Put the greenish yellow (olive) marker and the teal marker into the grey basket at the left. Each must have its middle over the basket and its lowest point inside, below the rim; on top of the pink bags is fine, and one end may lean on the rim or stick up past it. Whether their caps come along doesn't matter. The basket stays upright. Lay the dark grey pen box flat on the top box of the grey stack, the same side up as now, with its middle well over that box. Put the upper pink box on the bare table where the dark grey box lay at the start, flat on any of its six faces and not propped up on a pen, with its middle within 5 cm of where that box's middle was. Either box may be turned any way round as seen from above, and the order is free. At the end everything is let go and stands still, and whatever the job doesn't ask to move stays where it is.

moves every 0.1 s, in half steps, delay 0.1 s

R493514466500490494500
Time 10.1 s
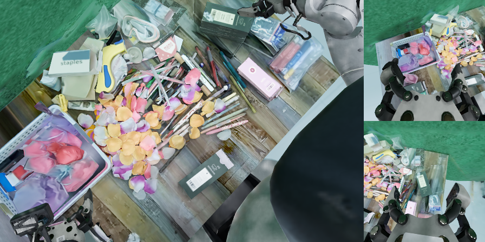C581 R539709367430557544554500584121e616705273 L432704239467556576592500540121e515695152

R485528433501480487500
R479542398500470482495
R477548382500466479495
R475552375500464479493
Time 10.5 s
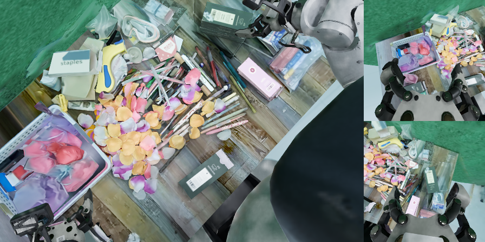C581 R535714352430563533539495592118e620704269 L432704239467556576592500540121e515695152

R474552374499464480500
R477552374498464479495
R477550374500462479500e534486493
R475550375500462479495e530488500
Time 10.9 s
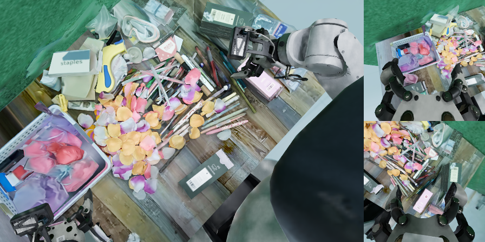C581 R529725327434573516514491599112e626703263 L432704239467556576592500540121e515695152

R477552374500462479500
R475552375500464479495
R475554375499464480500
R474554377499464480495e491504519
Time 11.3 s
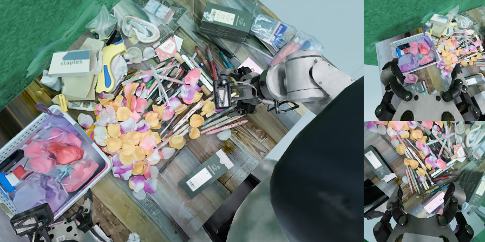C581 R525736302444583500486490599106e628702263 L432704239467556576592500540121e515695152

R474556380499464480500e481506524
R474558382500462482494
R474560382500464482500
R473558381500466482495
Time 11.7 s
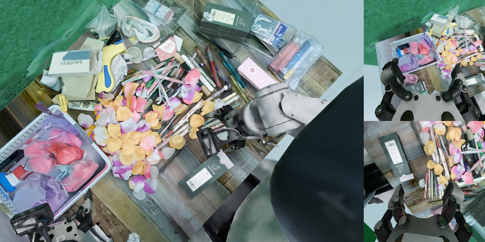C581 R521747280456589489464493593101e625703265 L432704239467556576592500540121e515695152

R471556382500466482500e438516509
R475546402498470485500e443512516
R481538426501476487500
R488520462501488493500
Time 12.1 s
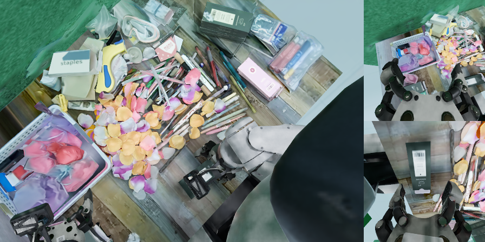C581 R516759256474594480441500581097e613706266 L432704239467556576592500540121e515695152

R492504485
hold
hold
hold
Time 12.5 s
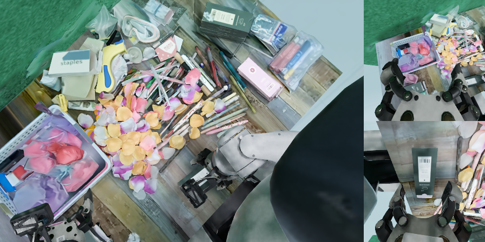C581 R515761252476595480438502579097e610707265 L432704239467556576592500540121e515695152

hold
R494516495
R489532488500502500500
R491546486
R494552489500502500500
R498544496
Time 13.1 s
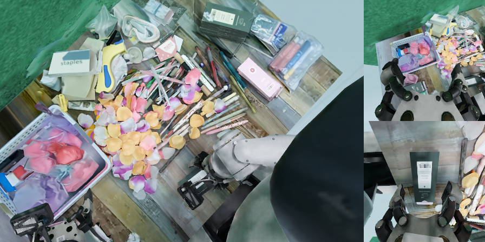C581 R513768251476595480439501579097e609707265 L432704239467556576592500540121e515695152

R501532499
R500516500500500500460
R500506500500500500460
R500500500500500500464
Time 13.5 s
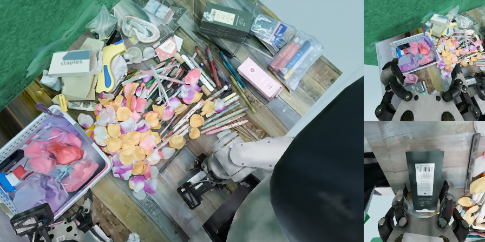C581 R513773250476595480439502580076e608707265 L432704239467556576592500540121e515695152

R500500500500500500479
R500500500500500500479
R500500500500500500479
R500472500
R500444500
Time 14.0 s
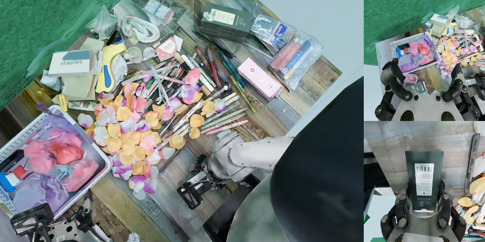C581 R513773250476595480439502580068e608707265 L432704239467556576592500540121e515695152

R494430497
R497432497
R497458497e500500508
R496486499e501500511
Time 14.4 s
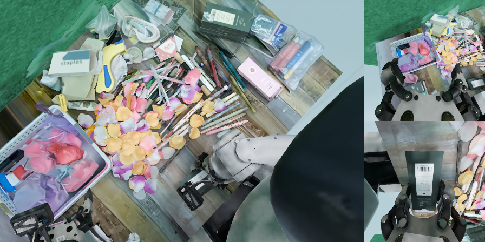C581 R513762250477595480439502579068e608707264 L432704239467556576592500540121e515695152

R500500503
hold
hold
R504486531501508501490
R509474562501514501490
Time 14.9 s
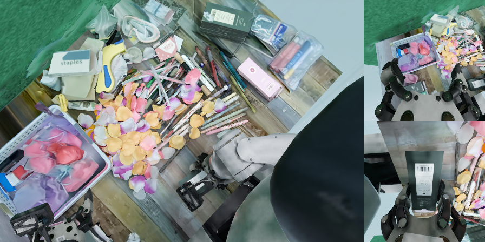C581 R513759251476595480440502580068e608707266 L432704239467556576592500540121e515695152

R516460598500522500490
R519454619500528500490e523486582
R517450634503530500490e526474623
R521452643507526501490
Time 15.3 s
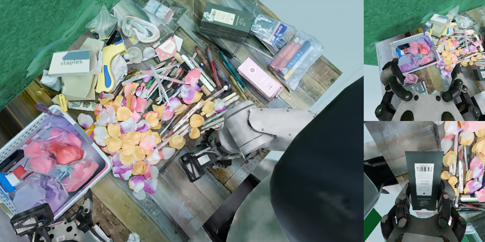C581 R516751269473594482454504589068e612705275 L432704239467556576592500540121e515695152

R521456643507528501490
R521460641503530500490e524460584
R521464641504528498490e522458580
R522468646506530500490
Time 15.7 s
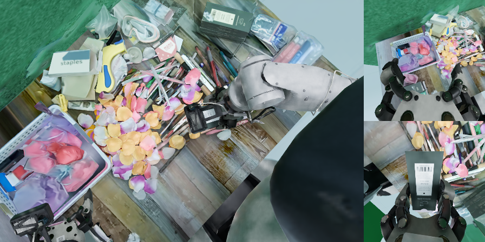C581 R519743296470595488473503596068e617699293 L432704239467556576592500540121e515695152

R523474642503530500490
R523478642503532500490e514458556
R523484642503532500490e511454559
R527488646503530497490
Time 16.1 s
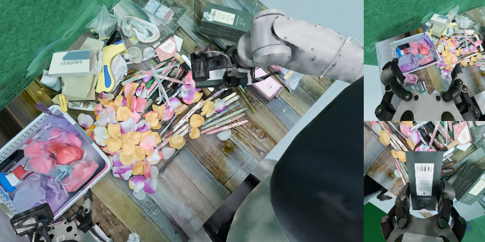C581 R523738323468595496494502600068e619692304 L432704239467556576592500540121e515695152

R526492642501532499490
R521492641503532500490e491464543
R521498635500530500490e488460546
R525502633501528499490
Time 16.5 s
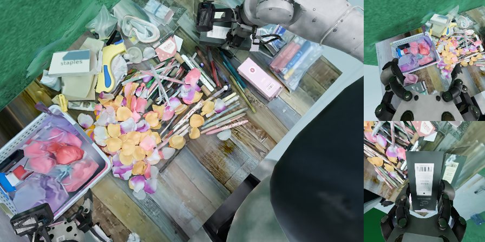C581 R527737352468595503516502599068e618685311 L432704239467556576592500540121e515695152

R517532588501520499490
R506560544500510500490
R500560508
R501544499e497498503
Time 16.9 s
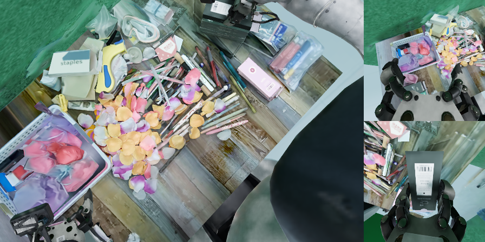C581 R530744368469595508527501596068e615683315 L432704239467556576592500540121e515695152

R498524496500500500522e503492506
R504510501501500499522
R503500503500500500517
hold
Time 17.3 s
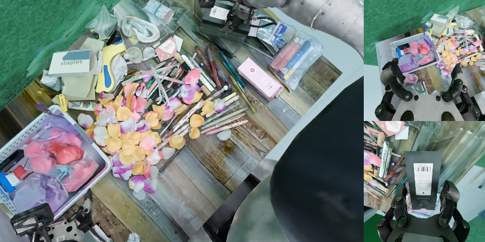C581 R530748367469595508527501596088e614683315 L432704239467556576592500540121e515695152

hold
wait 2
R501472499500502500500
R503444497
R521436465504514504500
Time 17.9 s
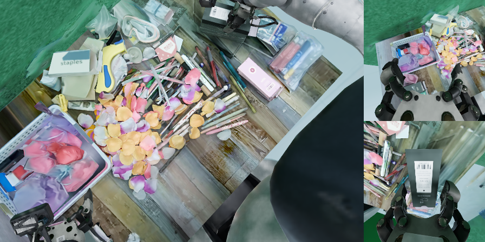C581 R531745367470595507528502596089e617682315 L432704239467556576592500540121e515695152

R543446431506526505500
R566484398503526503493
R572506390502528504493e614458460
R572534387502526504491e603456458
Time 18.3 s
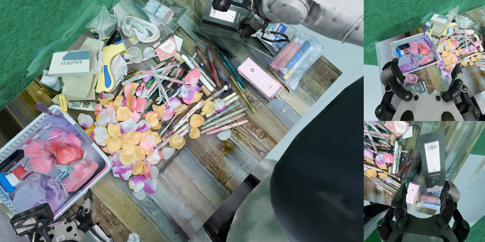C581 R539736354467593517547501589085e632679310 L432704239467556576592500540121e515695152

R574552392504524501495
R568572395501524501493
R563580398499522501495
R552574415497518500495
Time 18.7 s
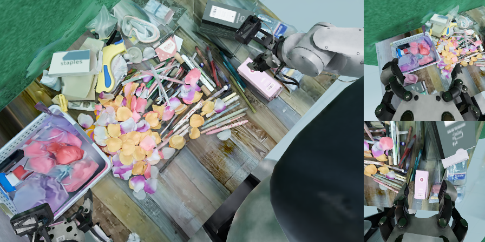C581 R552746335467591527563500577076e648673301 L432704239467556576592500540121e515695152

R539560433497514500500
R521532462497508500500
R507514480e506508481
R498500496e502508489
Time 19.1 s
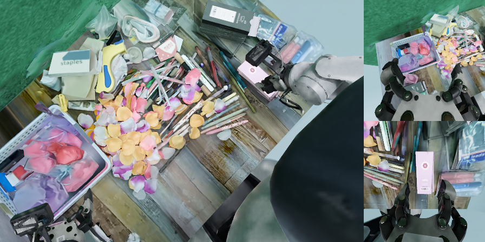C581 R558755326470591529569500572073e652673294 L432704239467556576592500540121e515695152

R500500494
R501500496
R498500496
hold
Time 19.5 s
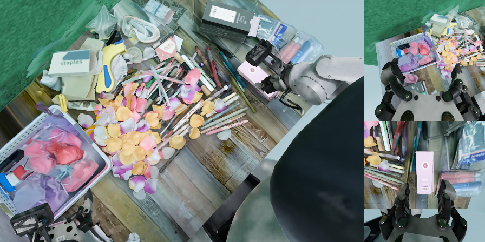C581 R558755325470591529570501572073e651675293 L432704239467556576592500540121e515695152

hold
R492516506
R485530513
R487546515500502500500
R486554512
R493546505
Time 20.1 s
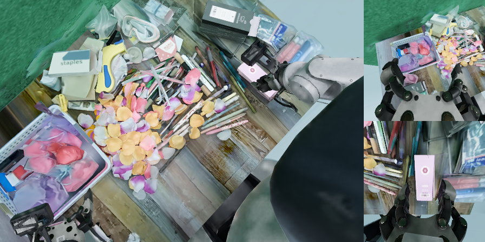C581 R556762328470591529570500572073e649679292 L432704239467556576592500540121e515695152

R497534500
R499518499499502501460
R500506500499502501460
R500500500501500501468
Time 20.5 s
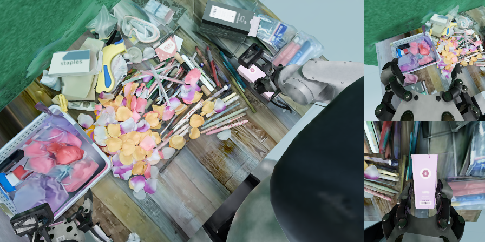C581 R555768328470591528570501571054e646682290 L432704239467556576592500540121e515695152

R500500500500500500479
R501502499500500500480
R500500500500500500480
R500472500
R501444499
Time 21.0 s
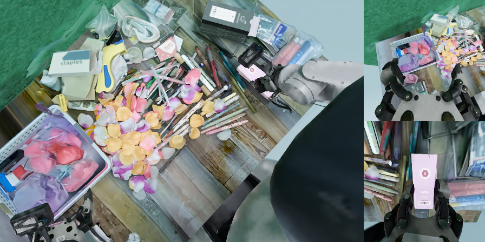C581 R555768328469591529570501571048e646682290 L432704239467556576592500540121e515695152

R499430501
R500432500
R500460500
R499486501e503500494
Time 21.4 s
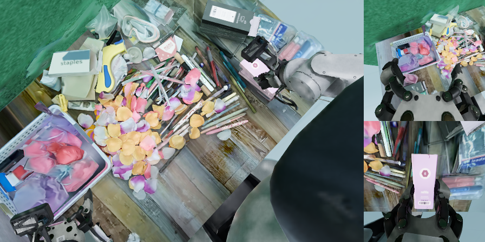C581 R555755328469591529570501571048e649677294 L432704239467556576592500540121e515695152

Re501506490
hold
hold
hold
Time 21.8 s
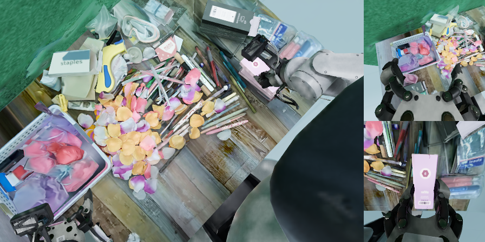C581 R555754328469591529570501571047e650677293 L432704239467556576592500540121e515695152

R486496471500490500490
R469492445500478500490
R447488409499464501490
R435486396499458501490
R430488383499456501490
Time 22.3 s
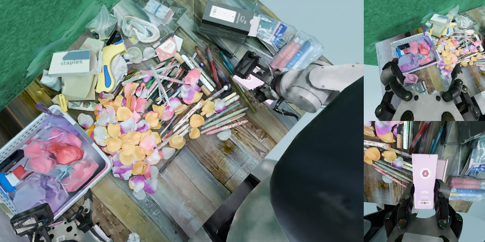C581 R549753315465591523556500583047e648679294 L432704239467556576592500540121e515695152

R428490386500456503490
R426496382497456503490
R428502383497456503490e445556477
R429510385499456501490e439558472
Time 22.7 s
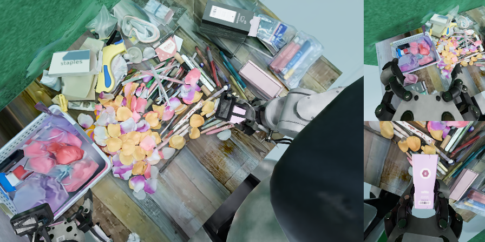C581 R535752291460591510526500597047e639687293 L432704239467556576592500540121e515695152

R430516383499456501490
R429522385497456503490
R431528386499458501490
R437536397500460500490
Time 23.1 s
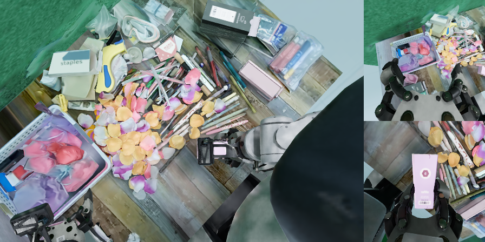C581 R522757267458591497494501600047e627697288 L432704239467556576592500540121e515695152

R438538401499462501490
R460554440499478501490
R480566471499492501490
R497558494
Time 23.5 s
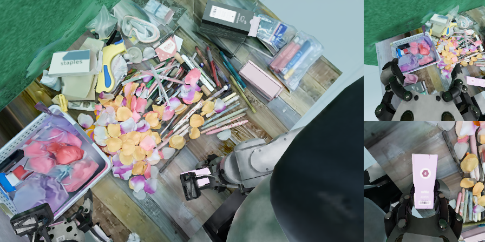C581 R513766251459590487473502596047e615703283 L432704239467556576592500540121e515695152

R501540499
R499520499500498500522
R500508500501498499522
R503506500501500499516e501502490
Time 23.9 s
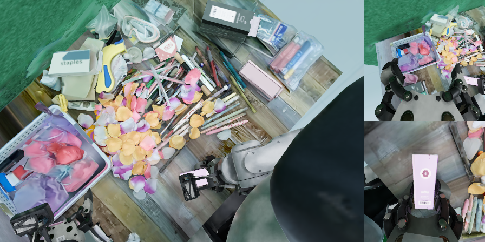C581 R512773251460591487472501596058e613704282 L432704239467556576592500540121e515695152

Re502502491
hold
hold
hold
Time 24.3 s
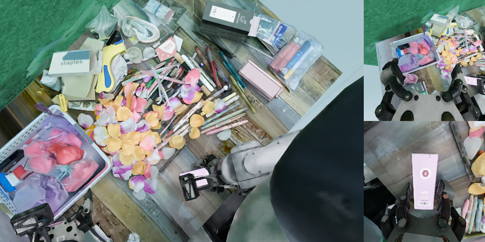C581 R512773251460591488472501596067e614704281 L432704239467556576592500540121e515695152

R501474501
R503444503
R520430529500520503493
R538432556500540503493
R559454569501546501488
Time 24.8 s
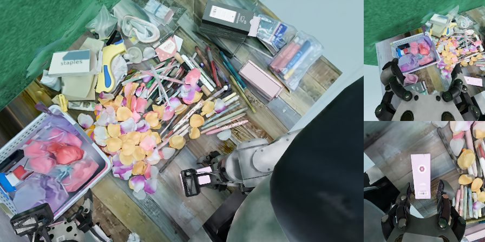C581 R515763255458591492482501598064e618702282 L432704239467556576592500540121e515695152

R562468572500548503492
R566480573499548501488
R566480573501550501491
R567486574501550501487e563470478
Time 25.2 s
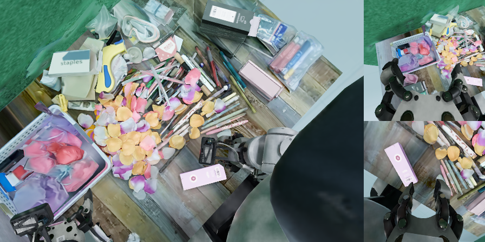C581 R525757269456590505514501599051e630698282 L432704239467556576592500540121e515695152

R566490573501548501491e557470476
R569500576500550500495
R568506577500550500500
R569514581501550501500
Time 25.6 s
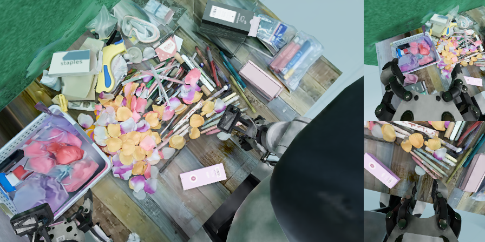C581 R539755287461589524553501585039e642691277 L432704239467556576592500540121e515695152

R571516580501548501500e534484439
R558530561500544500479e513500420
R542542538497540500479
R520530513497522500488
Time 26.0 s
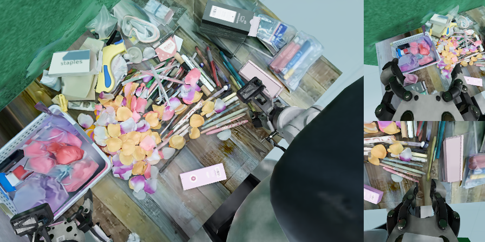C581 R550757302468588536576501565031e648689268 L432704239467556576592500540121e515695152

R504510504500508500500e495506476
Re495504485
hold
hold
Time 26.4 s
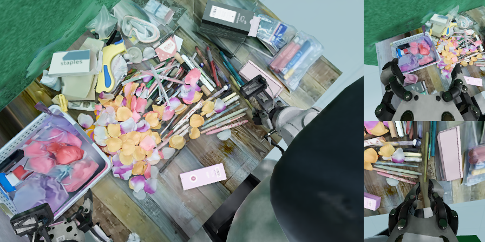C581 R553761304472588538582502557019e646690263 L432704239467556576592500540121e515695152

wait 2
R499524504
R499548510500504500500
R499550510e474518463
R496540507e475516462
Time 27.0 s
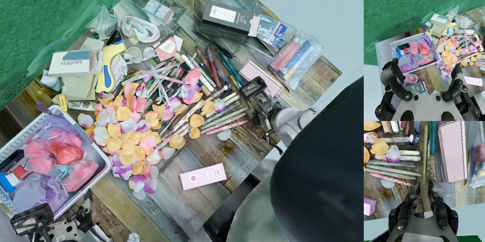C581 R553767304473588538582501557019e644692261 L432704239467556576592500540121e515695152

R499532501
R501528499
R499514499500500500481
R497504500500500500481
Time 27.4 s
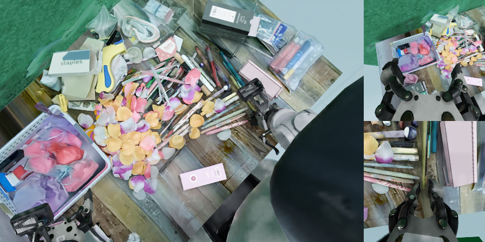C581 R553773305473588538583501556015e641694256 L432704239467556576592500540121e515695152

R499500501500500500489
R499500501500500500489
R499500501500500500489
R499472501
R499444501
R496428502e512490489
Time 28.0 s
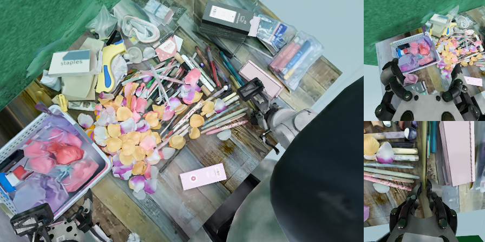C581 R553772305474589538583501556012e642694256 L432704239467556576592500540121e515695152

R497430500e508492483
R496460499
R496486502
hold
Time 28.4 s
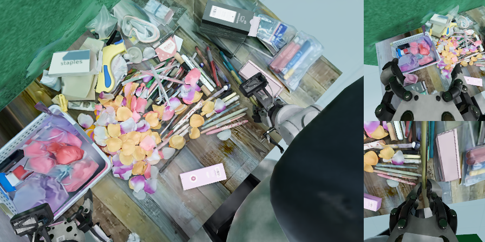C581 R552760305473588538583501556012e643692255 L432704239467556576592500540121e515695152

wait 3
R471486490495498506490
R444474482488498511490
R408458473483496519490
R387450467480496522490e431542489
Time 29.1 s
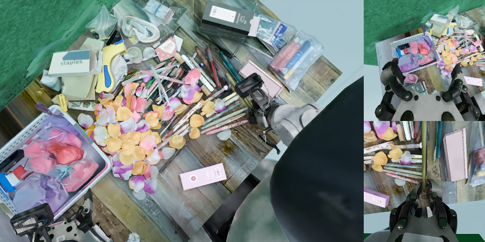C581 R546758302469590532582508557012e640695255 L432704239467556576592500540121e515695152

R378448465479496524490e417544487
R374448464479496524490
R376456464481496521490
R374460464481496521490
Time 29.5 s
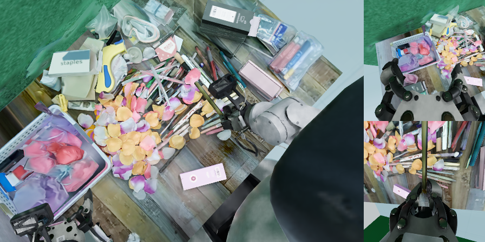C581 R523749294455588517577529556012e625702254 L432704239467556576592500540121e515695152

R373468461481496518490
R372470463484496518490
R372476460485496516490
R373480461488498513490
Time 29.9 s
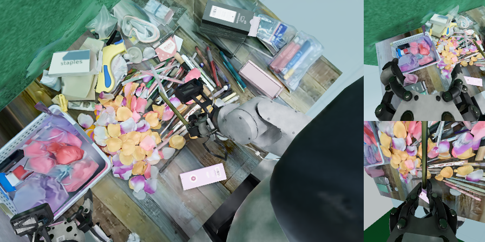C581 R499743286444583504572545553012e606707254 L432704239467556576592500540121e515695152

R372486460488498511490
R370490458491496510490e395488488
R372496460492498509490e399482492
R422496473495498506490e442490510 Le500500500
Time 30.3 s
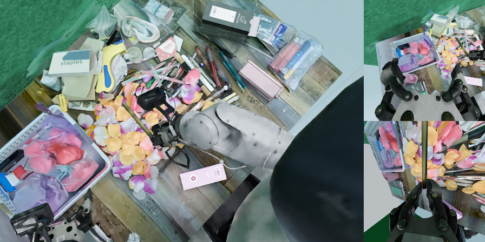C581 R474742278439579497567554550012e587706253 L432704239467556576592500540121e515695152

R473496489e484500523 Le500500500
R447502487499500501490
R451504488e463490517 Le500500500
R424498474496498504490
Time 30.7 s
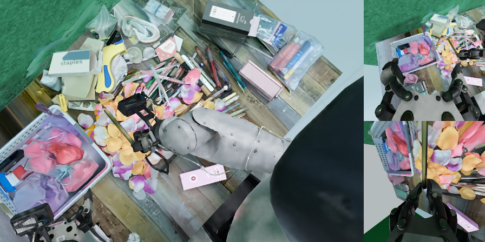C581 R463743274437577495566557549012e578704255 L432704239467556576592500540121e515695152

R446502489e460486518 Le500500500
R477498490e484496523 Le500500500
R447502487500498503490
R451506488e460482515 Le500500500
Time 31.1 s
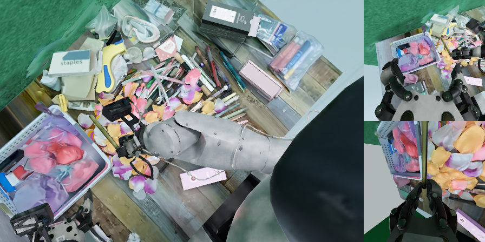C581 R453743271435576493565559548012e571702258 L432704239467556576592500540121e515695152

R429502474496498502490
R450504490e458478516 Le500500500
R431502475497498503490
R448504488e457472515 Le500500500
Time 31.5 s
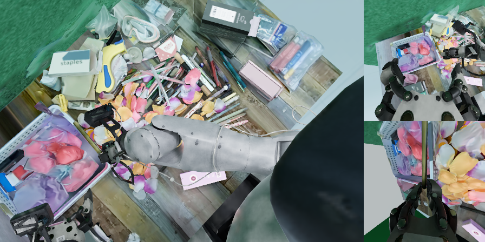C581 R443744267435575491564561547012e563698260 L432704239467556576592500540121e515695152

R455518478
R473516494e472480516 Le500500500
R490508493e490492518 Le500500500
R471518496501500501490
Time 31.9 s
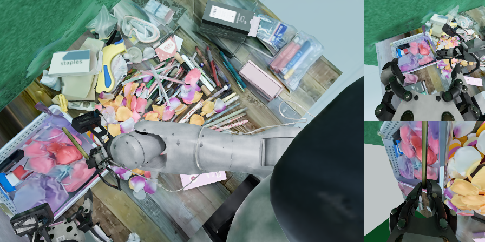C581 R434747263434574490563563546012e554691262 L432704239467556576592500540121e515695152

R467540489
R471542482
R484522497
R497508516510496498490
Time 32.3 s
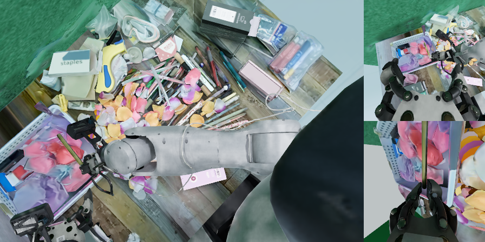C581 R428754260433573489562564544012e547685266 L432704239467556576592500540121e515695152

R499500507
R499500504
hold
hold
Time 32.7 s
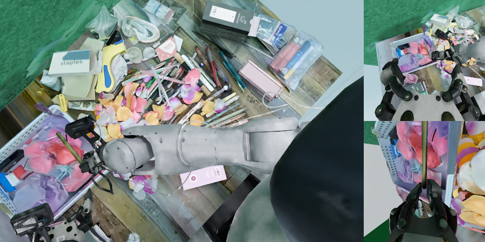C581 R428755261433574490562563547012e546684267 L432704239467556576592500540121e515695152

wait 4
R500498500500500500517
R500500500500500500517
R500500500500500500514
hold
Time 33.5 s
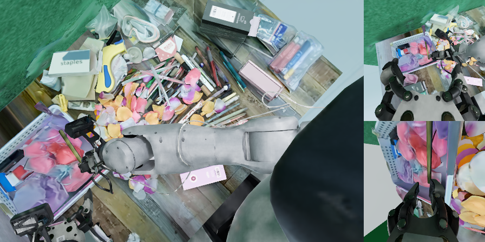C581 R428754261433574490562563547026e546683267 L432704239467556576592500540121e515695152

hold
hold
hold
R514476502
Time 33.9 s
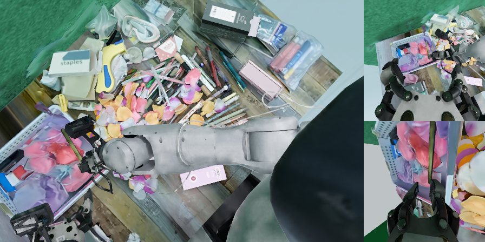C581 R428754261433574490562563547027e547684268 L432704239467556576592500540121e515695152

R529452504
R562446518503500500500
R588450534507502495500
R606474550511502491500
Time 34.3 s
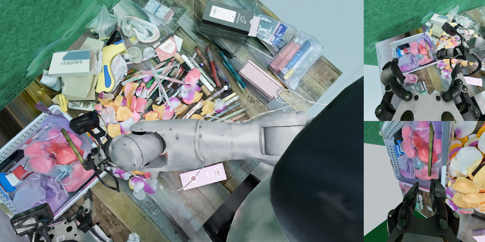C581 R437745264435575491564561548027e556692273 L432704239467556576592500540121e515695152

R612494555512502489500
R616504562514502488500
R616504562514502488500
R616504562515502487500
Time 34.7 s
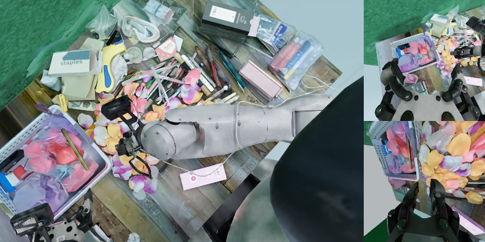C581 R459742276441581500569550552027e574700282 L432704239467556576592500540121e515695152

R617508552508504485500
R614508552509504487500
R616510559512504487500e589510503
R618514558512504487500
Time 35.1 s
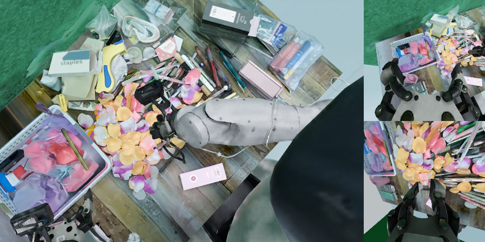C581 R482743287450586508574538555027e591705281 L432704239467556576592500540121e515695152

R616516559512504487500
R618520561512504487500e592496494
R618524561512502487500e592496476
R619530554509504487500
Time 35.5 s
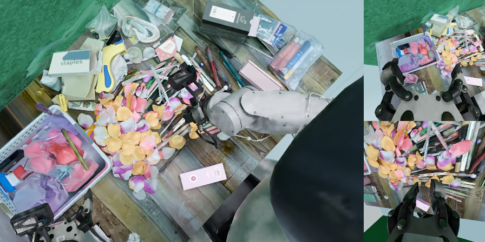C581 R501745298456588517577528557027e606704283 L432704239467556576592500540121e515695152

R617532555512504487500
R616534556512502487500e583480470
R617536555511502485500e579480458
R617536552509506487500
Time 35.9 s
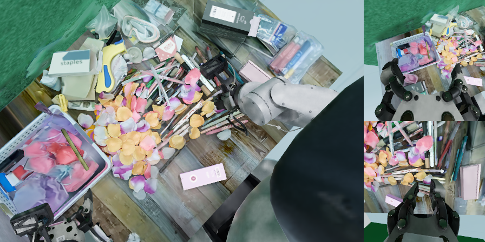C581 R527751311465590525580515558027e625701279 L432704239467556576592500540121e515695152

R616536554509504487500
R586542540509502487485
R558546525511504488485e515496468
R529530507505502491491e501506469
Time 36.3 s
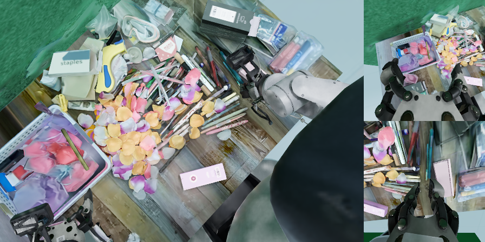C581 R544757320472591532582505557023e637696276 L432704239467556576592500540121e515695152

R510514495
hold
hold
hold
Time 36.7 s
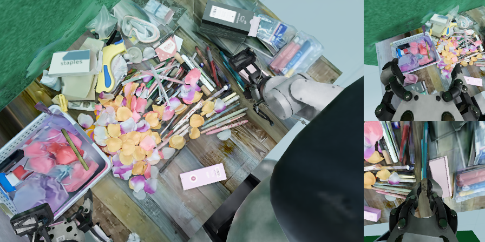C581 R547761321476591534583501556014e637697272 L432704239467556576592500540121e515695152

hold
R498516511
R491532522
R490538523
R490538520
R493532510
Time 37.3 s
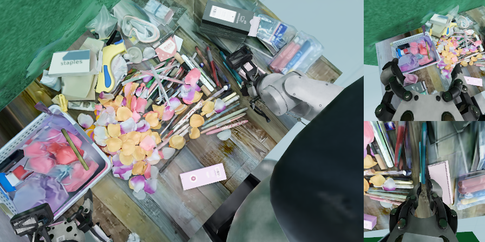C581 R546768325476591534583500556014e634698272 L432704239467556576592500540121e515695152

R497524503
R499514499
R501510501
R503508500
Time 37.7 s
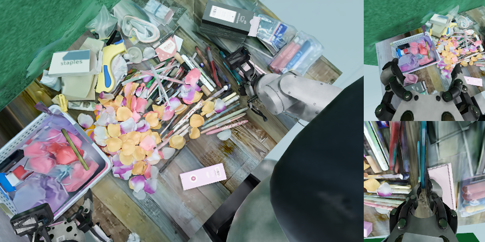C581 R546772326476591534583501556014e632699272 L432704239467556576592500540121e515695152

R504510501
R501508501
R503510500
R501506499499500501486
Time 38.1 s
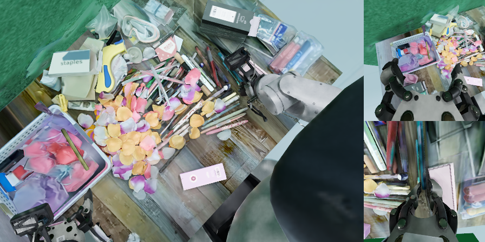C581 R546773326476591534583501556014e632699271 L432704239467556576592500540121e515695152

R500502500499500501486
R501502501500500500489
R501502499500500500489
R501502499500500500489
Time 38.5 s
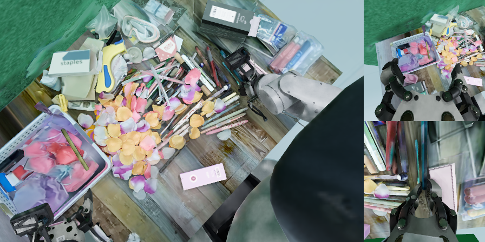C581 R546774326475591534583501556011e632699271 L432704239467556576592500540121e515695152

R501474499
R501444499
R499428504
R499430504e512492505
R500460503e506498497
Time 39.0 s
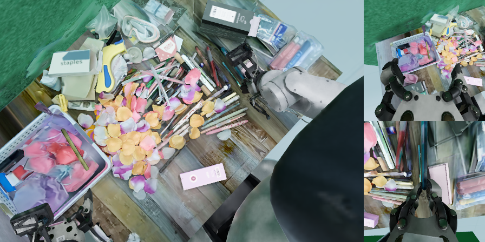C581 R546764326476591533583501556011e634698273 L432704239467556576592500540121e515695152

R500486500
hold
hold
hold
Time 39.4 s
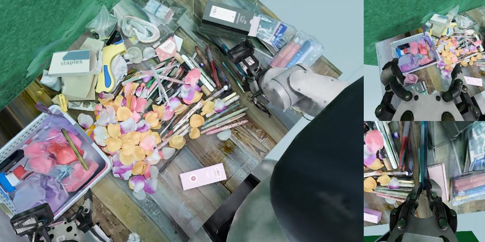C581 R546760326475591534583501556011e634698273 L432704239467556576592500540121e515695152

hold
R474488484495498506490
R446476470488496511490
R413460456481494518490
R395452449479492524490
R387448443477492525490
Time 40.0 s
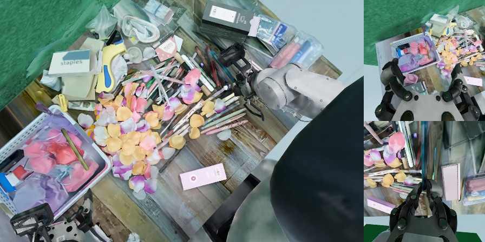C581 R535756319467592523580514558011e628701273 L432704239467556576592500540121e515695152

R385450442477492522490
R382456442478494521490
R384462441478494521490
R384468438480494519490
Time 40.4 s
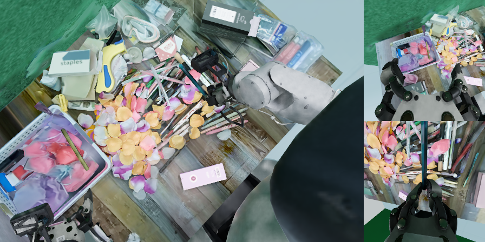C581 R513747307453588506573536558011e615705273 L432704239467556576592500540121e515695152

R384472438484494518490
R381478435485494516490e416506494
R381484435485494513490e413502492
R382490437488496511490
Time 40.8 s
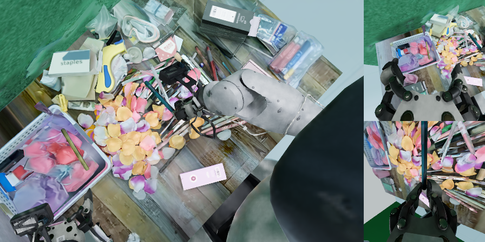C581 R490743294443582494566551555011e599707270 L432704239467556576592500540121e515695152

R379492434489496509490
R382498431490496508490
R382502434492496509490
R382504431490496508490
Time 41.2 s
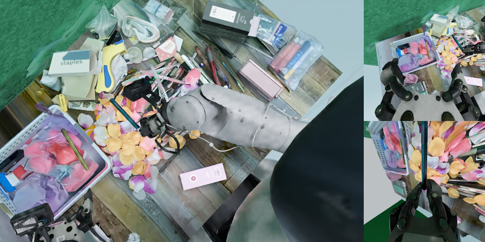C581 R466743282438577488562558553011e581705266 L432704239467556576592500540121e515695152

R382506431492498506490
R383504432493496505490
R389506432493496505490e407444502
R407522445494498503490e417444511
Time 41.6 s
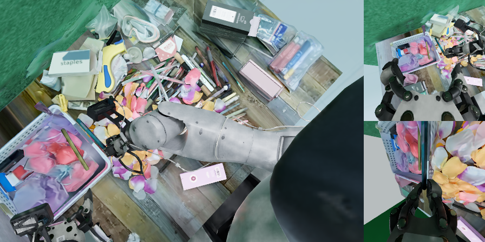C581 R446745270435574483559563551011e564699262 L432704239467556576592500540121e515695152

R427538458499496501490
R450544471
R466540478
R486524498
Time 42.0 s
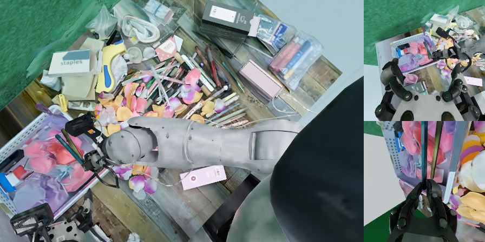C581 R429752259433571478556568547011e548687265 L432704239467556576592500540121e515695152

R498512517510498498490
R498502509
R502502504
R502500504
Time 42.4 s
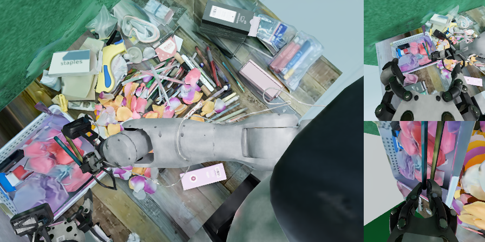C581 R428754259433572480556566550011e545682269 L432704239467556576592500540121e515695152

R500500503
hold
hold
hold
R501502501500500500518
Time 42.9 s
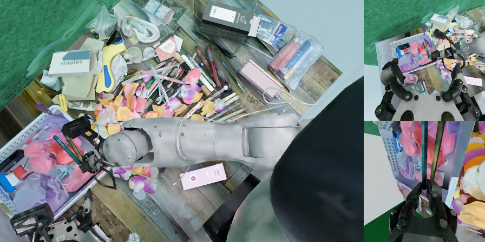C581 R428754260433572480556566550011e545683269 L432704239467556576592500540121e515695152

R500502503500500500518
R501500501500500500514
hold
hold
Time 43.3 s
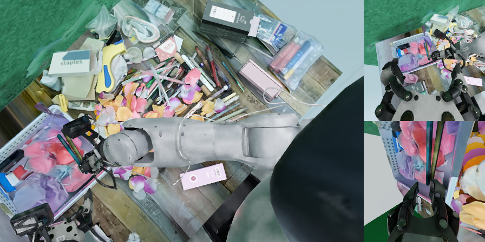C581 R428754260433572480556566550027e545683269 L432704239467556576592500540121e515695152

hold
hold
R514478505
R529452510
R554430524500500503511
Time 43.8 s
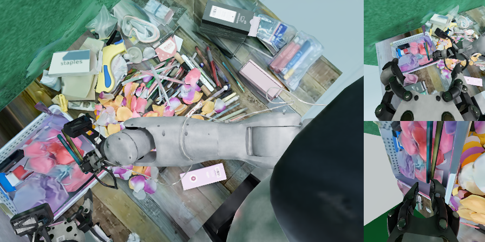C581 R430751260434573480557565550027e549686271 L432704239467556576592500540121e515695152

R577424537500500503511
R593432552501500501514
R599442560501500501509
R582454553503500503509
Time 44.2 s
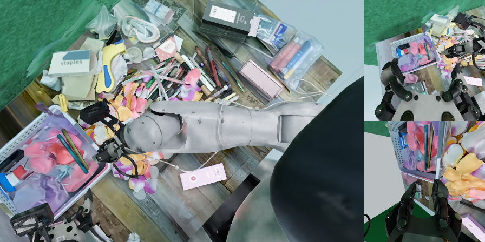C581 R446736267434572479557566550042e566697279 L432704239467556576592500540121e515695152

R567466545501502501505
R537482525
R511496512
hold
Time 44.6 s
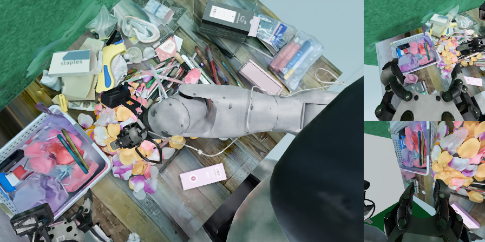C581 R457731274434572481557566550049e576700285 L432704239467556576592500540121e515695152

hold
hold
hold
hold
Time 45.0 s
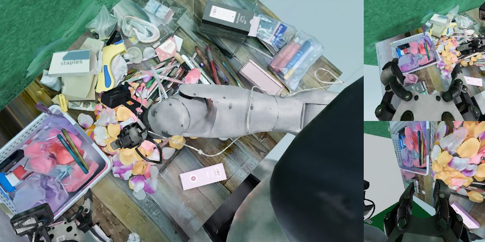C581 R457731274434572480557566550049e576700285 L432704239467556576592500540121e515695152

hold
hold
hold
hold
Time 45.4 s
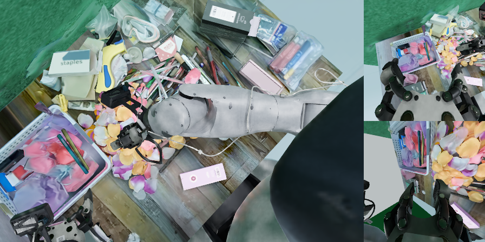C581 R457731274434572480557566550049e577700285 L432704239467556576592500540121e515695152

hold
hold
hold
hold
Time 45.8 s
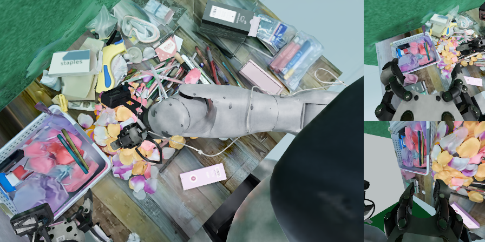C581 R457731274434572480557566550049e577700285 L432704239467556576592500540121e515695152

done
